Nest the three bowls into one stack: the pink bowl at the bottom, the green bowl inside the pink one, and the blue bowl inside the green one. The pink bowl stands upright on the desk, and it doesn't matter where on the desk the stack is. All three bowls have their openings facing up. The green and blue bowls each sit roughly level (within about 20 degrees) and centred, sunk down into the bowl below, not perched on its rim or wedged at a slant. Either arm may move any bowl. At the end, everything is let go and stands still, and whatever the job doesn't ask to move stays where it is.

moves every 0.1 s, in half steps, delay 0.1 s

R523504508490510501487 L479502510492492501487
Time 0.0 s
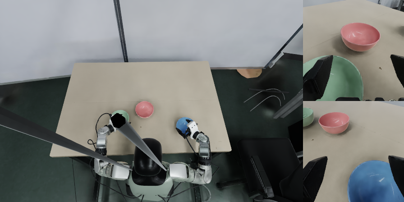C560 R548747351441536572577501563082e571741274 L462752363570528566570491430081e431747288

R546506514480518502487 L460502518484484504487
R566512520470528501480 L436506528476476504480
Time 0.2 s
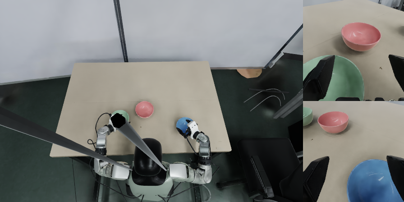C560 R551748352444539573580504560070e572740276 L459752364567531567573489432070e431746289

R572516521468530503486 L427508531472470505486
R574524521466532503480 L421514532470468503480
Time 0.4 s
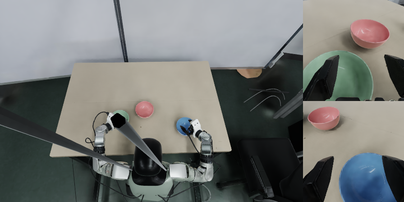C560 R557749354450546573585509552058e573737278 L453752367561537570578487439057e429744292

R570528519466532503486 L423518530470468503486
R547524511476522502492 L446516519478478502492
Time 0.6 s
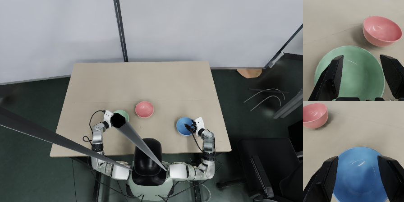C560 R563751356456552573589514543046e574735281 L447752370554543572583483448044e428741294

R541524508478518502500 L455520514480482504500
R537522508482518502500 L459520514480484504500
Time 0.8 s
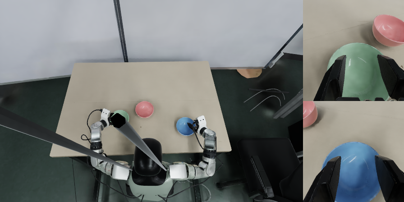C560 R566753356459556572591517538045e575734283 L444754371551547572586480453043e428739296

R539518510482518500500 L457518516482482504500
R535518507484516500500 L461518512484484504500
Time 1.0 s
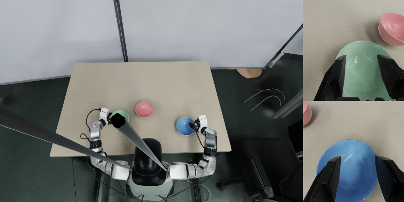C560 R569755358463560571593520532045e575733285 L440755373547551572588479458043e428738298

R531516505486512497500 L469516507488488503500
R524514504488510499500 L475512507490490503500
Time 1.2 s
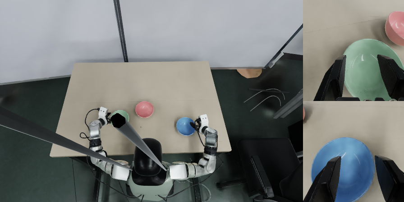C560 R572756358465563570594521528045e575732286 L438756374544554572590478462043e428737299

R520510504490508499500 L480512506492492503500
R518508502492508499500 L482510506492492503500
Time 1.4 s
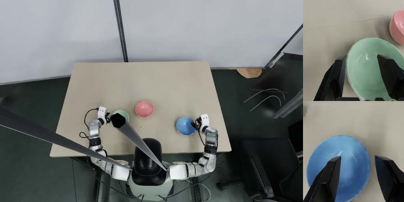C560 R573757358467565568594522525045e575731287 L436757374542556571591477464043e428736300

R518508502492508499500 L482510506492494503500
R517508504492508499500 L482510506492494503500
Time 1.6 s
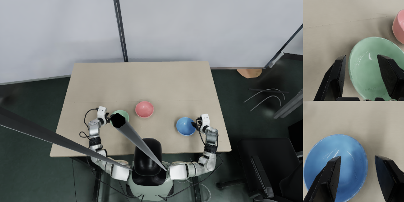C560 R574759358468566568595523522045e575731288 L435758375541557571591477466043e428735301

R515504505494506499500 L486508503494496503500
R510500501 L492504501
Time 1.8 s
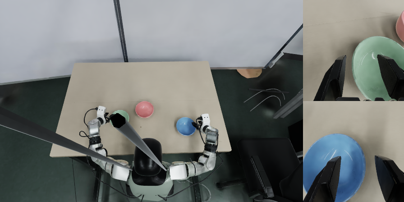C560 R575759359469568567595524520045e575731289 L434759375539559570592476468043e428735301

R508498499 L496498500
R504494502 L496496500
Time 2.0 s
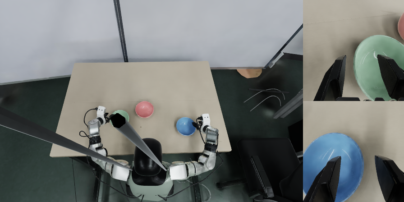C560 R576760359469568566595524519045e575730289 L434759375539559570592476468043e428735302

R504494502 L496496500
R504494502 L496496500
R504494502 L498496500
R504494502 L498496500
R504494502
R502494502
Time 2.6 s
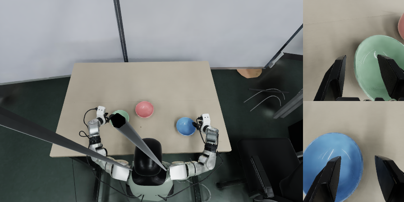C560 R576760359470568566595524519045e575730289 L434759375539560570592477469043e428735302

R502496502
hold
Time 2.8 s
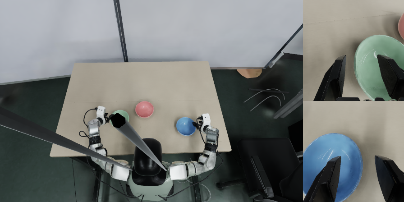C560 R576759359470568566595523519045e575730289 L434759375539560570592477469043e428735302

hold
hold
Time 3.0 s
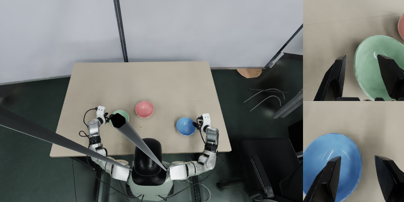C560 R576759359470569566595523519045e575730290 L434759375539560570592477468043e428735302

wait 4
L501520506
L501538512
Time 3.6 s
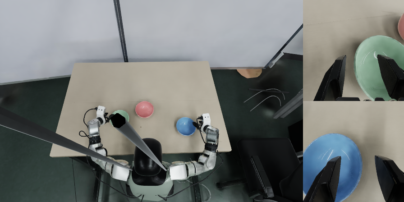C560 R576759359470568566595523519045e575730290 L434759375539560570592477468043e429735302

L501552514
L503554512
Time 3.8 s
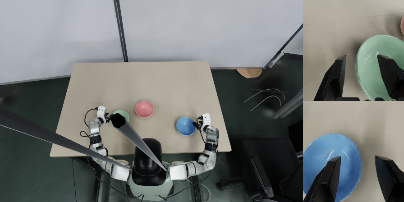C560 R576759359470568566595523519045e575730290 L434762377538559571592477469043e429736302

L503544508
L505536506
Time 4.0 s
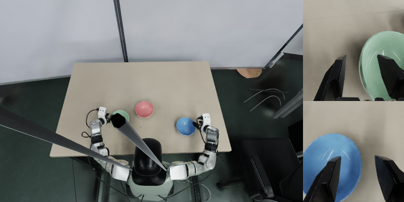C560 R576759359470568566595523519045e575730290 L434767378538560571592477469043e431737303

L504522502500500500460
L506512501500500498460
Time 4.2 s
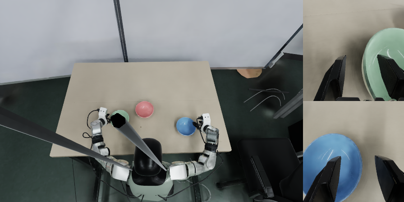C560 R576759359470568566595523519045e575730290 L434769378538560571592478469036e431738304

L502504500500500500470
L504504500500500498490
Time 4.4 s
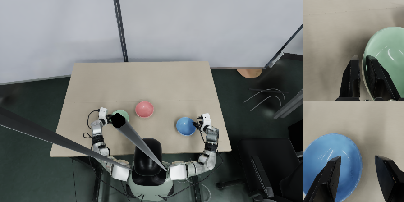C560 R576759359470568566595523519045e575730290 L434769378538560571593478469006e432738304

L504504500500500498494
L504504500500500498494
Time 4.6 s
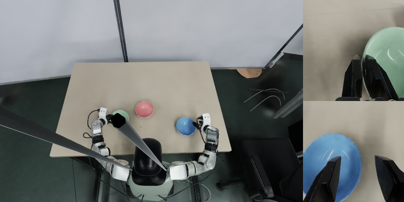C560 R576759359470568566595523519045e575730290 L434769378538559571593478469006e432738304

L504504500500502500494
L504492500
L504480498
L506460499
L510444501
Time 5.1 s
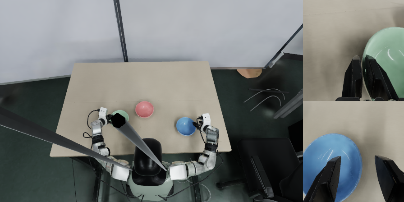C560 R576759359470568566595523519045e575730290 L434767378537561570593479469006e431737304

L512444503
L512452503
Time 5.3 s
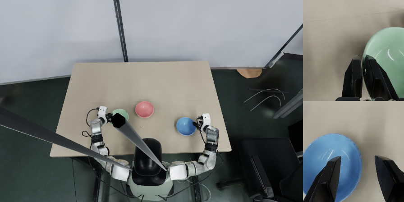C560 R576759359470568566595523519045e575730290 L434762378537560570593479469006e430736304

L510470503
L506484501
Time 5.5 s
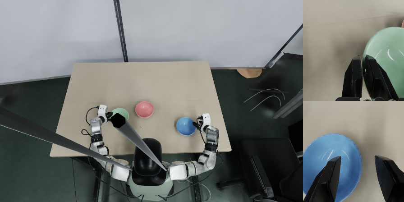C560 R576759359470568566595523519045e575730290 L435759378537560570593479469006e430735304

L504494500
L502494502
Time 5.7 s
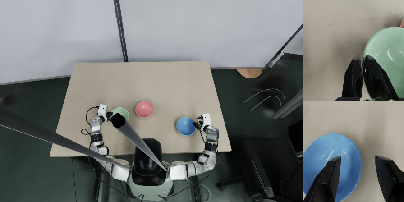C560 R576759359470568566595523519045e575730290 L435759378537561570593479469006e430734304

L502494502
L502494502
L502494502
L502496502
L502496502
L502496502
L502496502
L502496502
L502496500
hold
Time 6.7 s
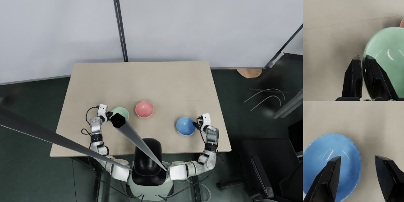C560 R576759359470568566595523519045e575730290 L435759378538560570592478469006e430734304

hold
hold
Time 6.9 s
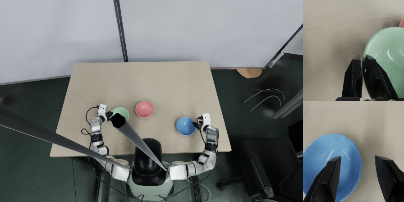C560 R576759359470568566595523519045e575730290 L435759378538560571592478469006e430734304

hold
L517486506
L536476515
L559468524
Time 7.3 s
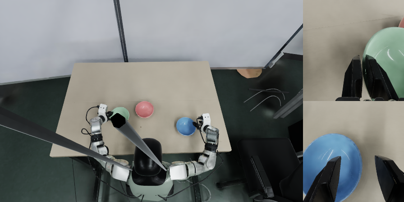C560 R576759359470568566595523519045e575730290 L437756380538559571593478469006e431734306

L571472527
L565480524
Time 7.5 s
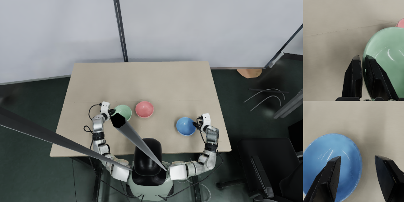C560 R576759359470568566595523519045e575730290 L444753382538559571592478468006e433734308

L567486524
L571490525
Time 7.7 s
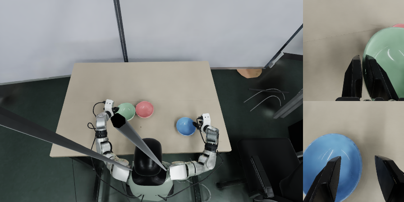C560 R576759359470568566595523519045e575730290 L449751384538559571592478469006e436734311

L577488529
L575494529
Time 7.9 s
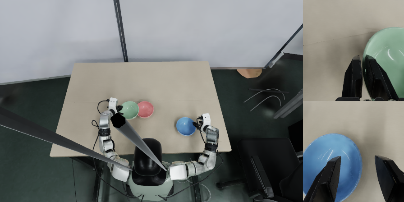C560 R576759359470568566595523519045e575730290 L456750387539559571592477468006e440733315

L575500531
L573508531
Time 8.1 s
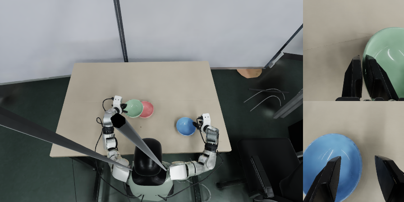C560 R576759359470568566595523519045e575730290 L463749390540558571592477468006e444733317

L569516531
L565522530
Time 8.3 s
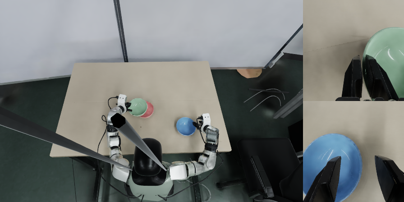C560 R576759359470568566595523519045e575730290 L469750392540559570592476468006e449733320

L553520523
L538524516
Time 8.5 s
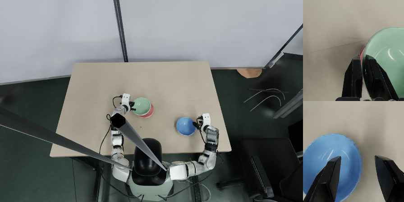C560 R576759359470568566595523519045e575730290 L474752394539560570592476469006e452733321

L525528512
L523528510
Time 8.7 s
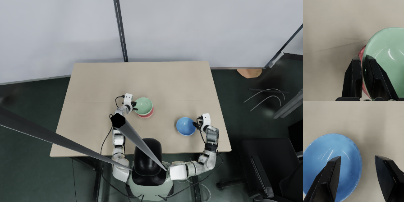C560 R576759359470568566595523519045e575730290 L476755395539560570592476469006e454733321

L517524506
L513520505
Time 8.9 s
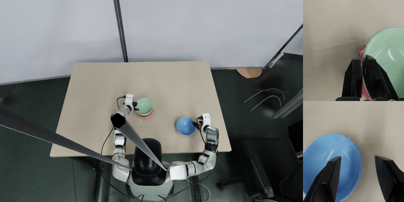C560 R576759359470568566595523519045e575730290 L477757396539560570592477469006e455734321

L510518503
L510518501
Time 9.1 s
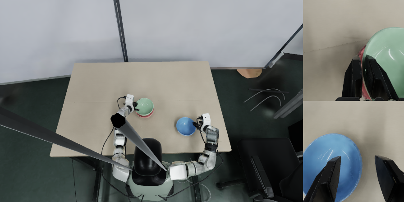C560 R576759359470568566595523519045e575730290 L477759396538560571593477470006e455735321

L512516501
L512516501
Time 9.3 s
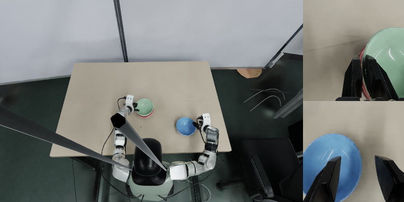C560 R576759359470568566595523519045e575730290 L477760396538560571593477470006e455735321

L514514501
L512508501
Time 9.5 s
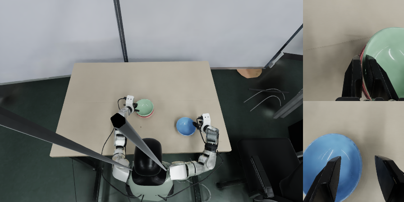C560 R576759359470568566595523519045e575730290 L477762396538560571593477470006e455736320

L512502501
L512500499
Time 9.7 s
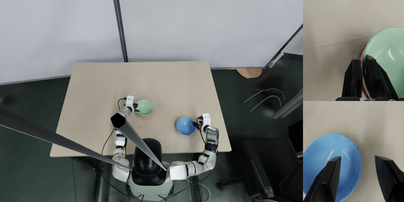C560 R576759359470568566595523519045e575730290 L477762396538560571593477470006e455736320

L512498501
L512498501
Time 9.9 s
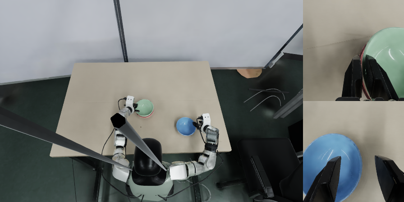C560 R576759359470568566595523519045e575730290 L477762396538560571593477470006e456736320

L512496501
L512496501
L512496501
L512496501
L512496501
L512496501
L508496501
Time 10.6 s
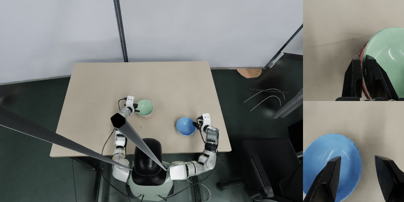C560 R576759359470568566595523519045e575730290 L477763396538560570593478469006e456736320

L506496501
L504496502
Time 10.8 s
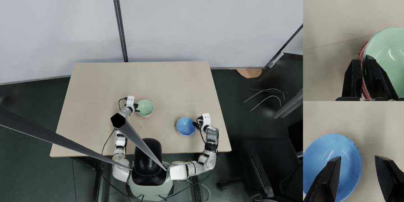C560 R576759359470568566595523519045e575730290 L478762396538560570592478469006e456736320

L504496502
L504498500
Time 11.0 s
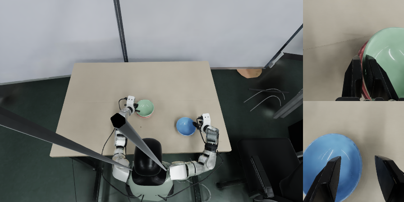C560 R576759359470568566595523519045e575730290 L478762396538560570592478469006e456736320

hold
hold
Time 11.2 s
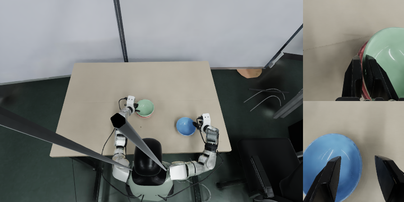C560 R576759359470568566595523519045e575730290 L478762396538560570592478469006e456736320

hold
hold
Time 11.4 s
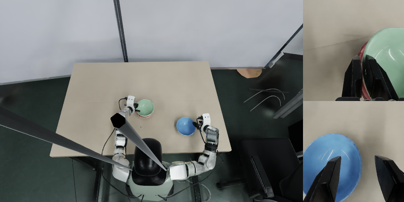C560 R576759359470568566595523519045e575730290 L478762396538560570592478468006e456736320

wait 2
L500506500
L498510500
L498512500
L498512498
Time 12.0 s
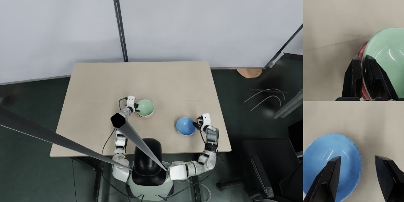C560 R576759359470568566595523519045e575730290 L478763396538560571592479468006e456736320

L500508498
L500506498
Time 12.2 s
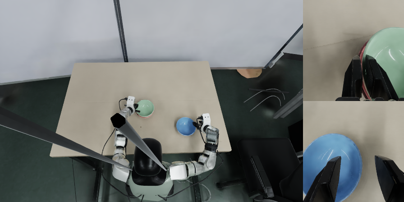C560 R576759359470568566595523519045e575730290 L478763396538560571592479469006e456736320

L502502500500500498526
L502502500500500498526
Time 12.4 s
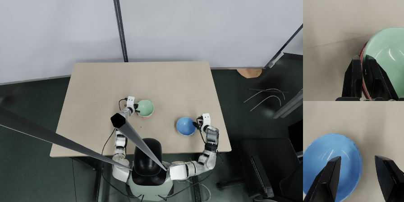C560 R576759359470568566595523519045e575730290 L478764396538560571592478468011e456737320

L500502500498500498520
hold
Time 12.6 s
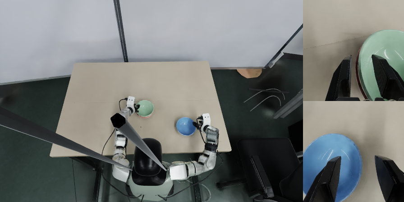C560 R576759359470568566595523519045e575730290 L478764396538559571592478468030e456737320

hold
hold
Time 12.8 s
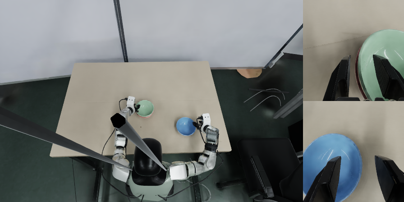C560 R576759359470568566595523519045e575730290 L478764396539560570592478468031e456736320

hold
L491478493
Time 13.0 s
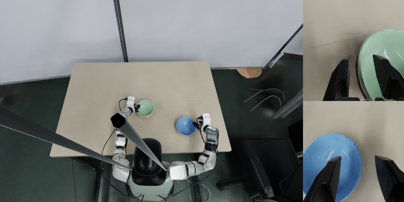C560 R576759359470568566595523519045e575730290 L478764396539560570592478468031e456736320

L484454483
L463424473510500497500
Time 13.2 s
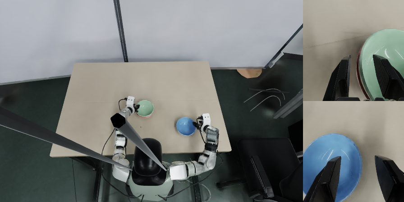C560 R576759359470568566595523519045e575730290 L477762395538560570592478469031e455736320

L448414465517500490500
L432416464521500488500
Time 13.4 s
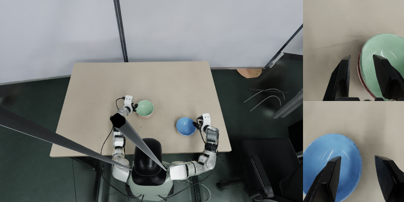C560 R576759359470568566595523519045e575730290 L471754392538557573593478469031e451737318

L430420467523502486500
L447448477517502490500
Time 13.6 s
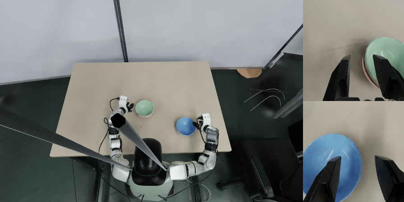C560 R576759359470568566595523519045e575730290 L465747390540551577592477467031e446737316

L470470485509502493500
L487484491505502493500
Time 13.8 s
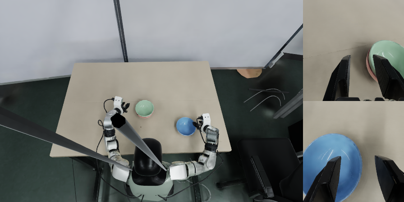C560 R576759359470568566595523519045e575730290 L462744388541547578591477466031e443737314

L483490494
L483494494504500496500
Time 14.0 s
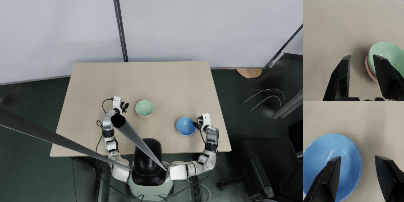C560 R576759359470568566595523519045e575730290 L461743388542546578591476465031e442737314

L483492494
L487494495
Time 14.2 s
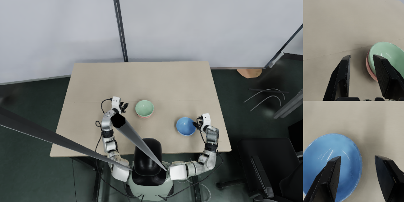C560 R576759359470568566595523519045e575730290 L460742388542545579591476465031e441737313

L492496497
L496500498
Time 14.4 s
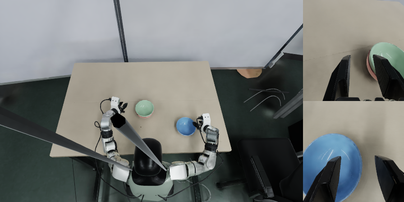C560 R576759359470568566595523519045e575730290 L459742387543544579590476465031e441737313

L496502498
L496502498
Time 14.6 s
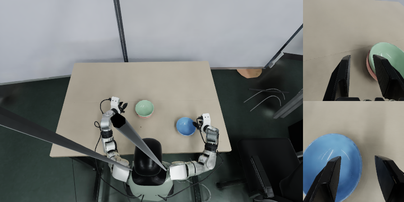C560 R576759359470568566595523519045e575730290 L459741387543544579590475465031e441737313

L496502498
L496502498
L496502498
L496502498
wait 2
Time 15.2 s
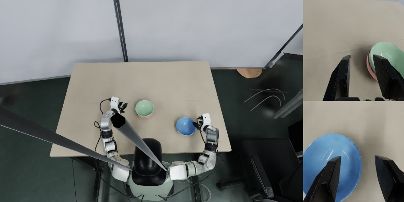C560 R576759359470568566595523519045e575730290 L459742387543544579590475465031e441737313

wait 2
R498520504
R497540508
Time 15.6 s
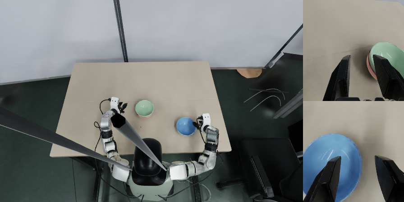C560 R576760359470568567595523519045e575731290 L458742387543544579590475465031e441737313

R497552510
R497554508
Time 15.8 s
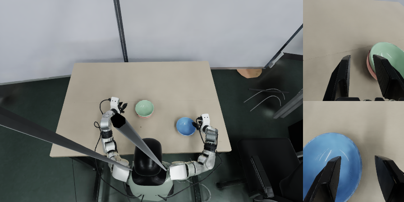C560 R576764360470568567595524519045e574732290 L458742387543544579590475465031e441737313

R497544506
R497536506
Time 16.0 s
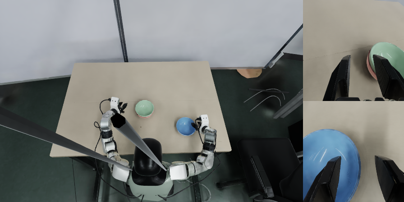C560 R576767360470568567595524519045e573733290 L458742387543544579590475465031e441737313

R498522504500500498460
R498512502500500498460
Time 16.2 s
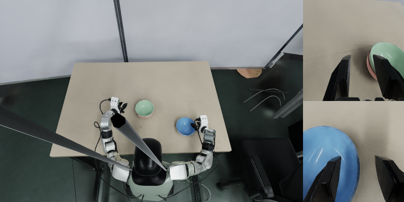C560 R576770361470568567595523519031e572735291 L458742387543544579590475465031e441737313

R498504500500500500469
R496504500500500500489
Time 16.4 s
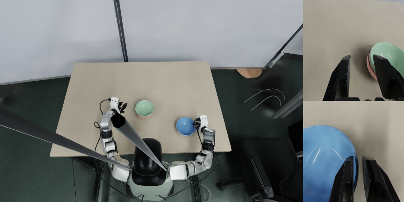C560 R576770361471568567596522519005e572735291 L458742387543544579590475465031e441737313

R496504500
R496504500
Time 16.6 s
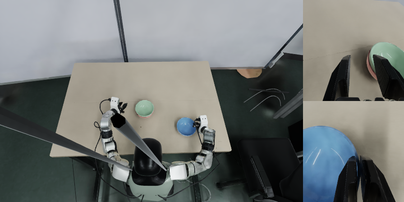C560 R576770361471568567596522519005e572735291 L458742387543544579590475465031e441737313

R496504498
R496492498
R494480499
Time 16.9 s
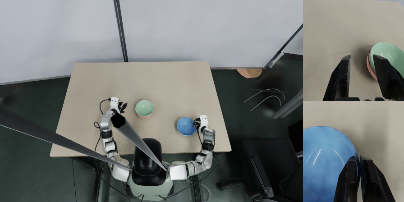C560 R576770361471568567596522519005e572735291 L458742387543544579590475465031e441737313

R494460501
R492444503
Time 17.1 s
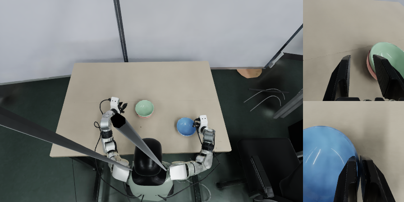C560 R576768361472569566596522518005e573734291 L458742387543544579590475465031e441737313

R490444505
R488454503
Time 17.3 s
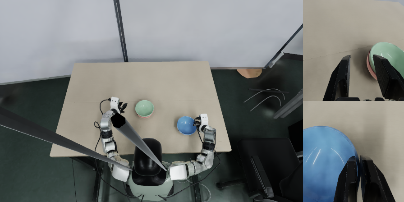C560 R575763361472569566596522519005e573732291 L458742387543544579590475465031e441737313

R492470503
R494484501
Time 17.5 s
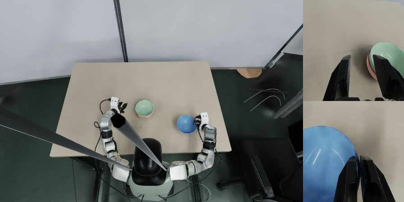C560 R574760361471569566596522519005e574731292 L458742387543544579590475465031e441737313

R496492500
R498494502
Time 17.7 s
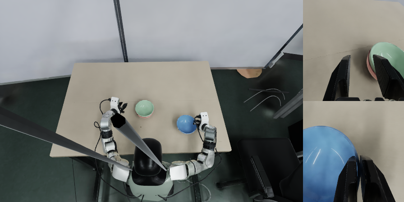C560 R574760361471569566596522519005e574731292 L458742387543544579590475465031e441737313

R498494502
R498496502
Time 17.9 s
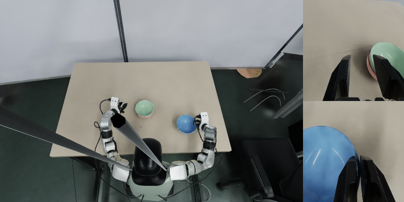C560 R574759362471569567596522519005e574731292 L458742387543544579590475465031e441737313

R498496502
R498496502
R498496502
R498496502
R498496502
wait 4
R485486508
R467472515
R446462523
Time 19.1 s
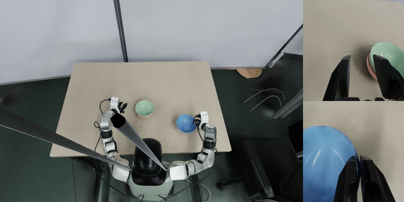C560 R572756363472568567596521519005e573730294 L458742387543544579590475465031e441737313

R434466525
R440476522
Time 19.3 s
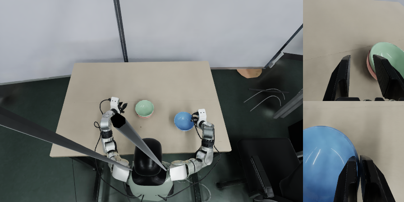C560 R567752366471568568596522519005e572730297 L458742387543544579590475465031e441737313

R438482522
R434484525
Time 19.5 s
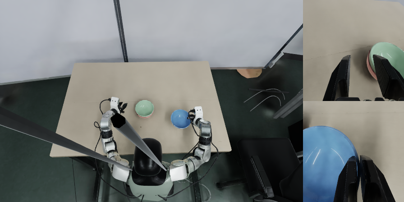C560 R562750368471568568596522519005e569730301 L458742387543544579590475465031e441737313

R426482527
R429484529
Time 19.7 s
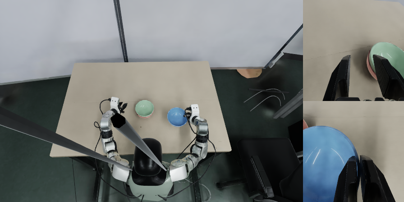C560 R557748370471568568596522519005e567730305 L458742387543544579590475465031e441737313

R427488529
R423492530
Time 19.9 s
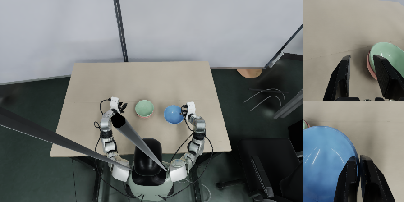C560 R550745374472568568596521518005e562730310 L458742387543544579590475465031e441737313

R417498530496496500496
R417498532
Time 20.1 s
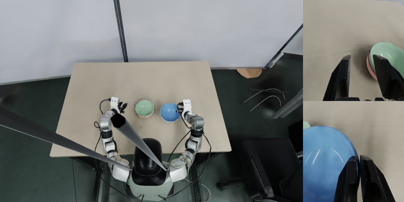C560 R545745376472568568596522518005e560729312 L458742387543544579590475465031e441737313

R419498532
R421500532
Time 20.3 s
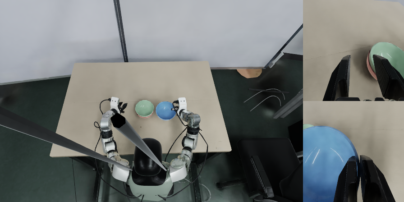C560 R536744380471568567596522519005e554728316 L458742387543544579590475465031e441737313

R421502534
R423502538e460480524
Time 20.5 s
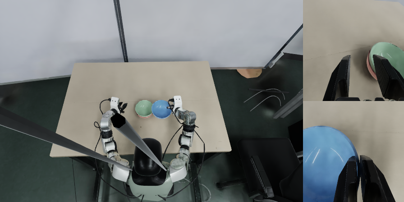C560 R531744382470568567595523519005e550728319 L458742387543544579590475465031e441737313

R423506538e462476520
R417510536
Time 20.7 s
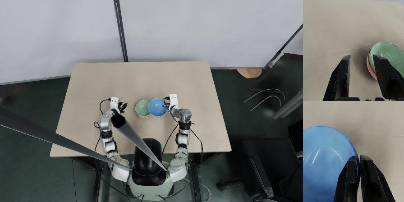C560 R524744386472569567596522518005e546726321 L458742387543544579590475465031e441737313

R415512535
R421518536
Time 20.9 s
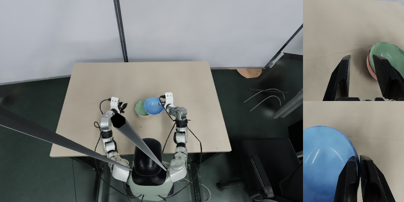C560 R517745389471569566596523519005e542724322 L458742387543544579590475465031e441737313

R431522533
R444522528
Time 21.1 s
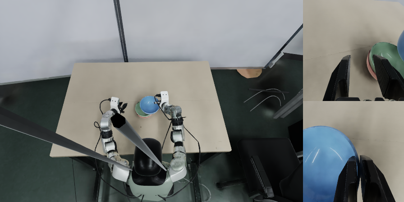C560 R512746391470569566596523518005e539723323 L458742387543544579590475465031e441737313

R460524520
R471526513504498496496
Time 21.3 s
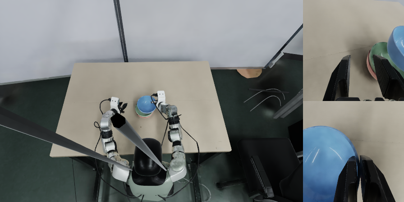C560 R508750393471569566596524518005e535721324 L458742387543544579590475465031e441737313

R475524509504496496496
R477516508504496496496
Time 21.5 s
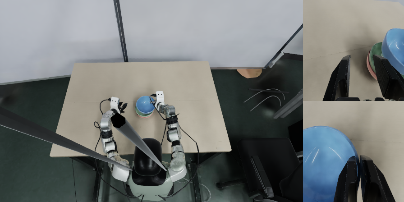C560 R506752394471569566596524517005e534721324 L458742387543544579590475465031e441737313

R482516504504496496496
R484510504506496495496
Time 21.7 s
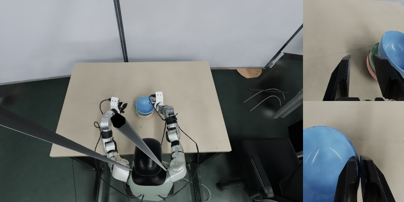C560 R506755394472570565596523517005e533721324 L458742387543544579590475465031e441737313

R484506504506494497496
R484508502506494495496
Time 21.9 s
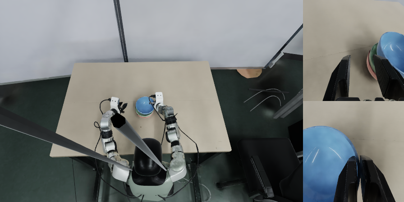C560 R506756395471569566596523517005e533722324 L458742387543544579590475465031e441737313

R488512501504496496496
R486508501504496496496
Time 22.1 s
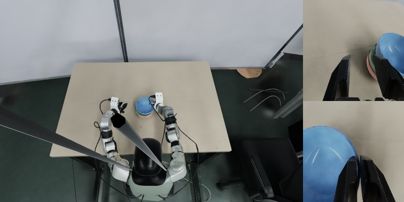C560 R506757395472570566596523517005e533722324 L458742387543544579590475465031e441737313

R486502501504494498496
R486498499504494496496
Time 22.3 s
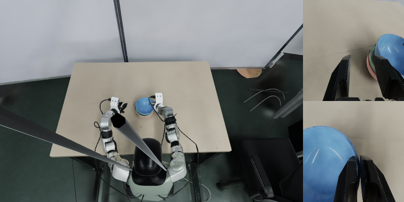C560 R506758395471570566596524517005e533723324 L458742387543544579590475465031e441737313

R488494501506494495496
R488494501504496496496
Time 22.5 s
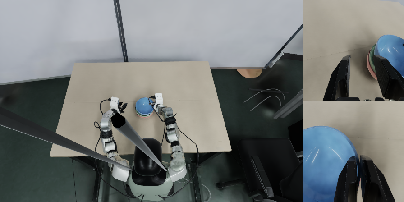C560 R506758395471569566596524517005e533723324 L458742387543544579590475465031e441737313

R488494501504496496496
R490494501504496496496
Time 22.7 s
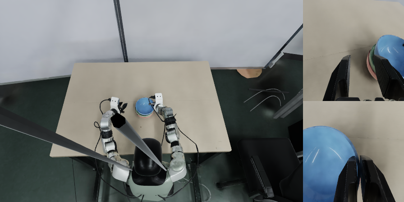C560 R506758395471570566596524517005e533723324 L458742387543544579590475465031e441737313

R488492501506496495496
R488492501506496495496
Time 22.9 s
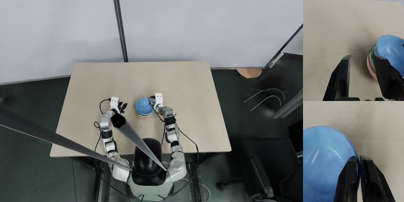C560 R506758395471569566596524517005e533723324 L458742387543544579590475465031e441737313

R488494501504496496496
R488494499504496496496
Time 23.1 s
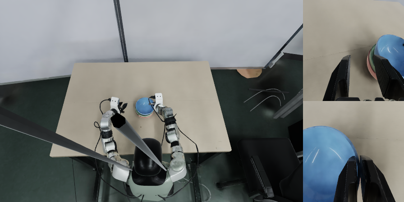C560 R506758395471569566596523517005e533723324 L458742387543544579590475465031e441737313

R488494499504496496496
R486492501504494498496
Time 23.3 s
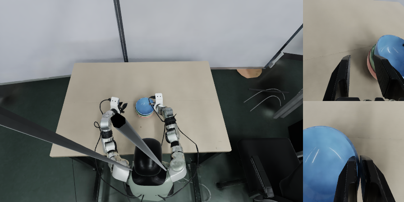C560 R506758395472569566596523517005e533723324 L458742387543544579590475465031e441737313

R488494499502494498496
R488496501502496496496
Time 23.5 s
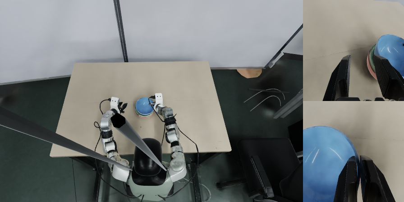C560 R506759394471570566596524517005e533723324 L458742387543544579590475465031e441737313

R488492501506496495496
R490492501506496495496
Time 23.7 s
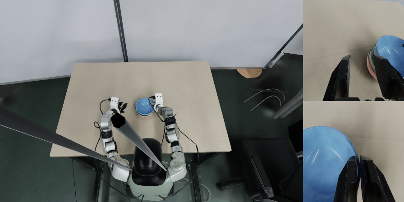C560 R506759395471570566596524517005e533723324 L458742387543544579590475465031e441737313

R488490501506496495496
R490492501504496496496
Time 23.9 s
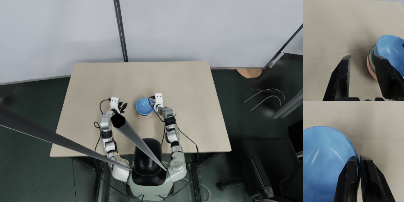C560 R506758395471569566596523517005e533723324 L458742387543544579590475465031e441737313

R490494501502496496496
R488494501504496496496
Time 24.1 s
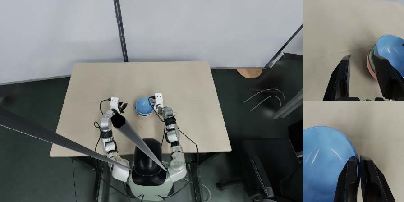C560 R506758395471569566596523517005e533723324 L458742387543544579590475465031e441737313

R490492501504496496496
R488492501504496496496
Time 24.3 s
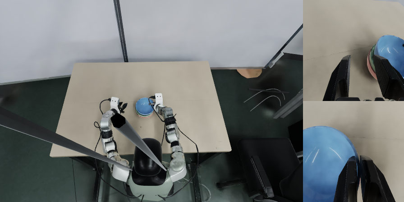C560 R506758395471569566596523517005e533723324 L458742387543544579590475465031e441737313

R488498499504496496496
R488506497504496496496
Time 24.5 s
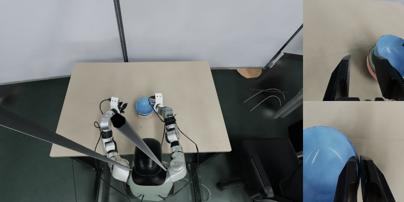C560 R506759395472570566596523517005e533723324 L458742387543544579590475465031e441737313

R484506498504494498496
R484504498504494498496
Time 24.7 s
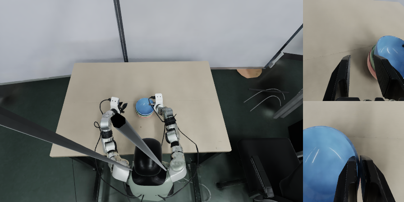C560 R506760394471570566596523517005e533724323 L458742387543544579590475465031e441737313

R486500499504494496496
R486500499504496496496
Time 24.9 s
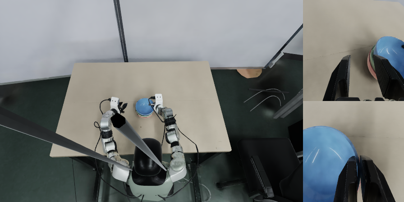C560 R506760394471569566596524517005e533724323 L458742387543544579590475465031e441737313

R486496499504496496528
R488496499504496496528
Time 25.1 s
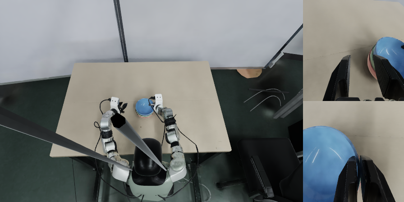C560 R505760394471569566596524517011e533724323 L458742387543544579590475465031e441737313

R488496499504496496521
R488498499504496496500
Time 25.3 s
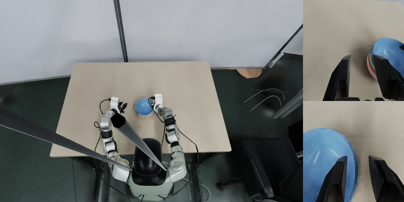C560 R505760394471569566596523517032e533724323 L458742387543544579590475465031e441737313

R488498499502496496500
R488498497502496496500
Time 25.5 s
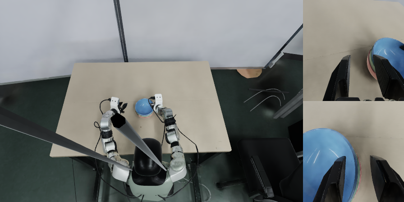C560 R505760394471569567596523517032e533725323 L458742387543544579590475465031e441737313

R488498497502494496500
R489472491506492497500
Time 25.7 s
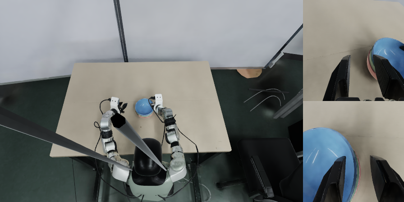C560 R506760394472569567596523517032e533725323 L458742387543544579590475465031e441737313

R492452485506490499500
R494430478513478505500
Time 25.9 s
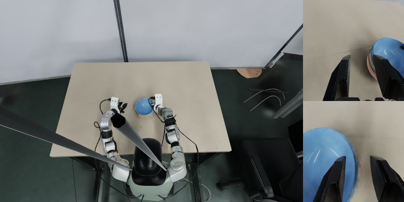C560 R506758394471569567596523518032e534725323 L458742387543544579590475465031e441737313

R491422475519466508500
R493424469523458512500
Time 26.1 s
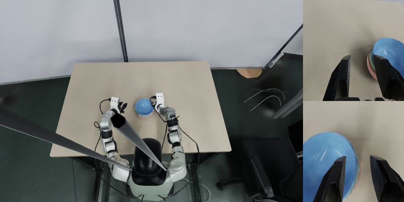C560 R508751392465564568594525526032e538726322 L458742387543544579590475465031e441737313

R486426463525454512500
R484434463523456512500
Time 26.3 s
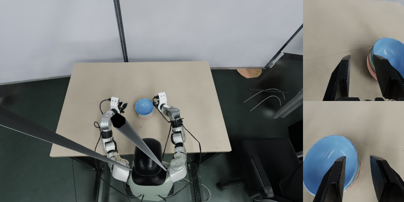C560 R509744390454557568589526538032e544726321 L458742387543544579590475465031e441737313

R484442463521460510500
R483466474513472507500
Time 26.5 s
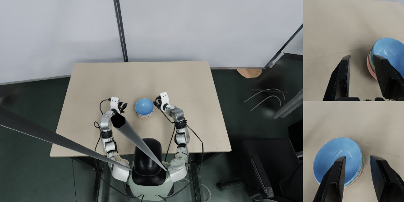C560 R509740388447553567585526547032e547726320 L458742387543544579590475465031e441737313

R483486486506484503500
R483498494500492500500
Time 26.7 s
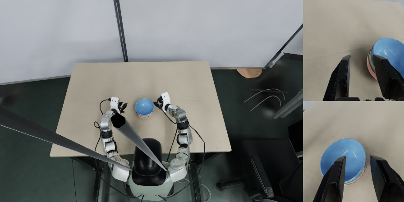C560 R508737386441549564581526553032e549726320 L458742387543544579590475465031e441737313

R489500495
R492502497
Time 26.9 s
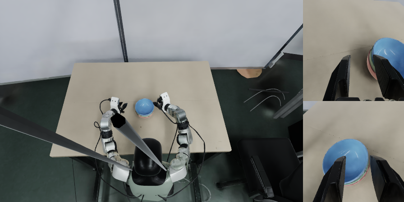C560 R508737386440549564580527554032e549726320 L458742387543544579590475465031e441737313

R490500497
R490500497
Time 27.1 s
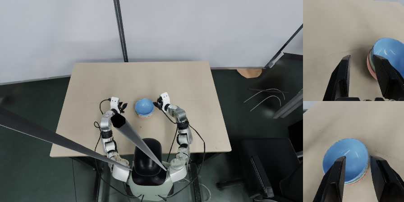C560 R508737386440549564580527554032e549726320 L458742387543544579590475465031e441737313

R490500497
R490500497
R490500497
R490500497
R490500497
R490500497
R492498497
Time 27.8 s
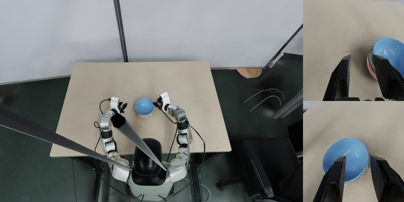C560 R507737386440549563580526554032e549725320 L458742387543544579590475465031e441737313

R494498499
R496500498
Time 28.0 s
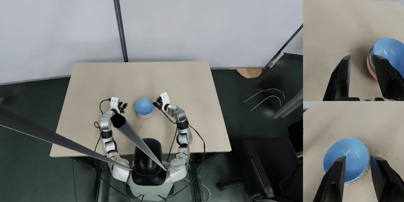C560 R507737386440550563580526555032e549725320 L458742387543544579590475465031e441737313

R496500498
hold
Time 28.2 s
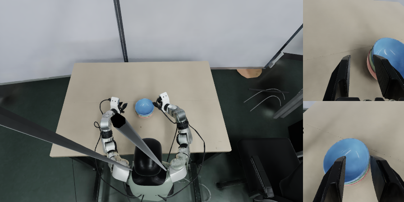C560 R507737386440549563579526555032e549725320 L458742387543544579590475465031e441737313

hold
hold
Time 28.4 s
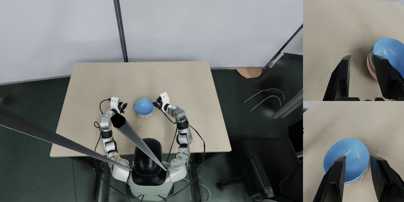C560 R507737386440549563579526555032e549725320 L458742387543544579590475465031e441737313

hold
hold
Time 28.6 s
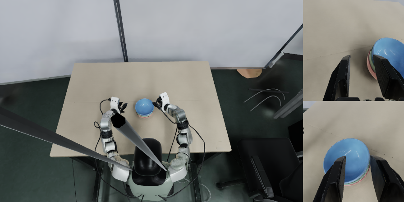C560 R507737386440549563579526555032e549725320 L458742387543544579590475465031e441737313

hold
hold
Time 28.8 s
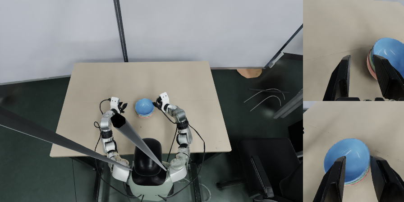C560 R507737386440549563579526555032e549725320 L458742387543544579590475465031e441737313

hold
hold
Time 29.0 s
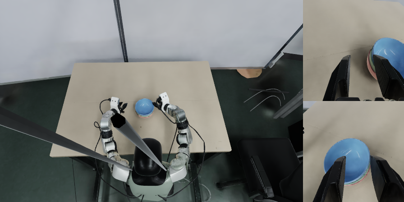C560 R507737386440549563579526555032e549725320 L458742387543544579590475465031e441737313

hold
hold
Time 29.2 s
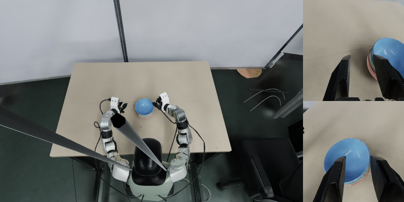C560 R507737386440549563579526555032e549725320 L458742387543544579590475465031e441737313

done
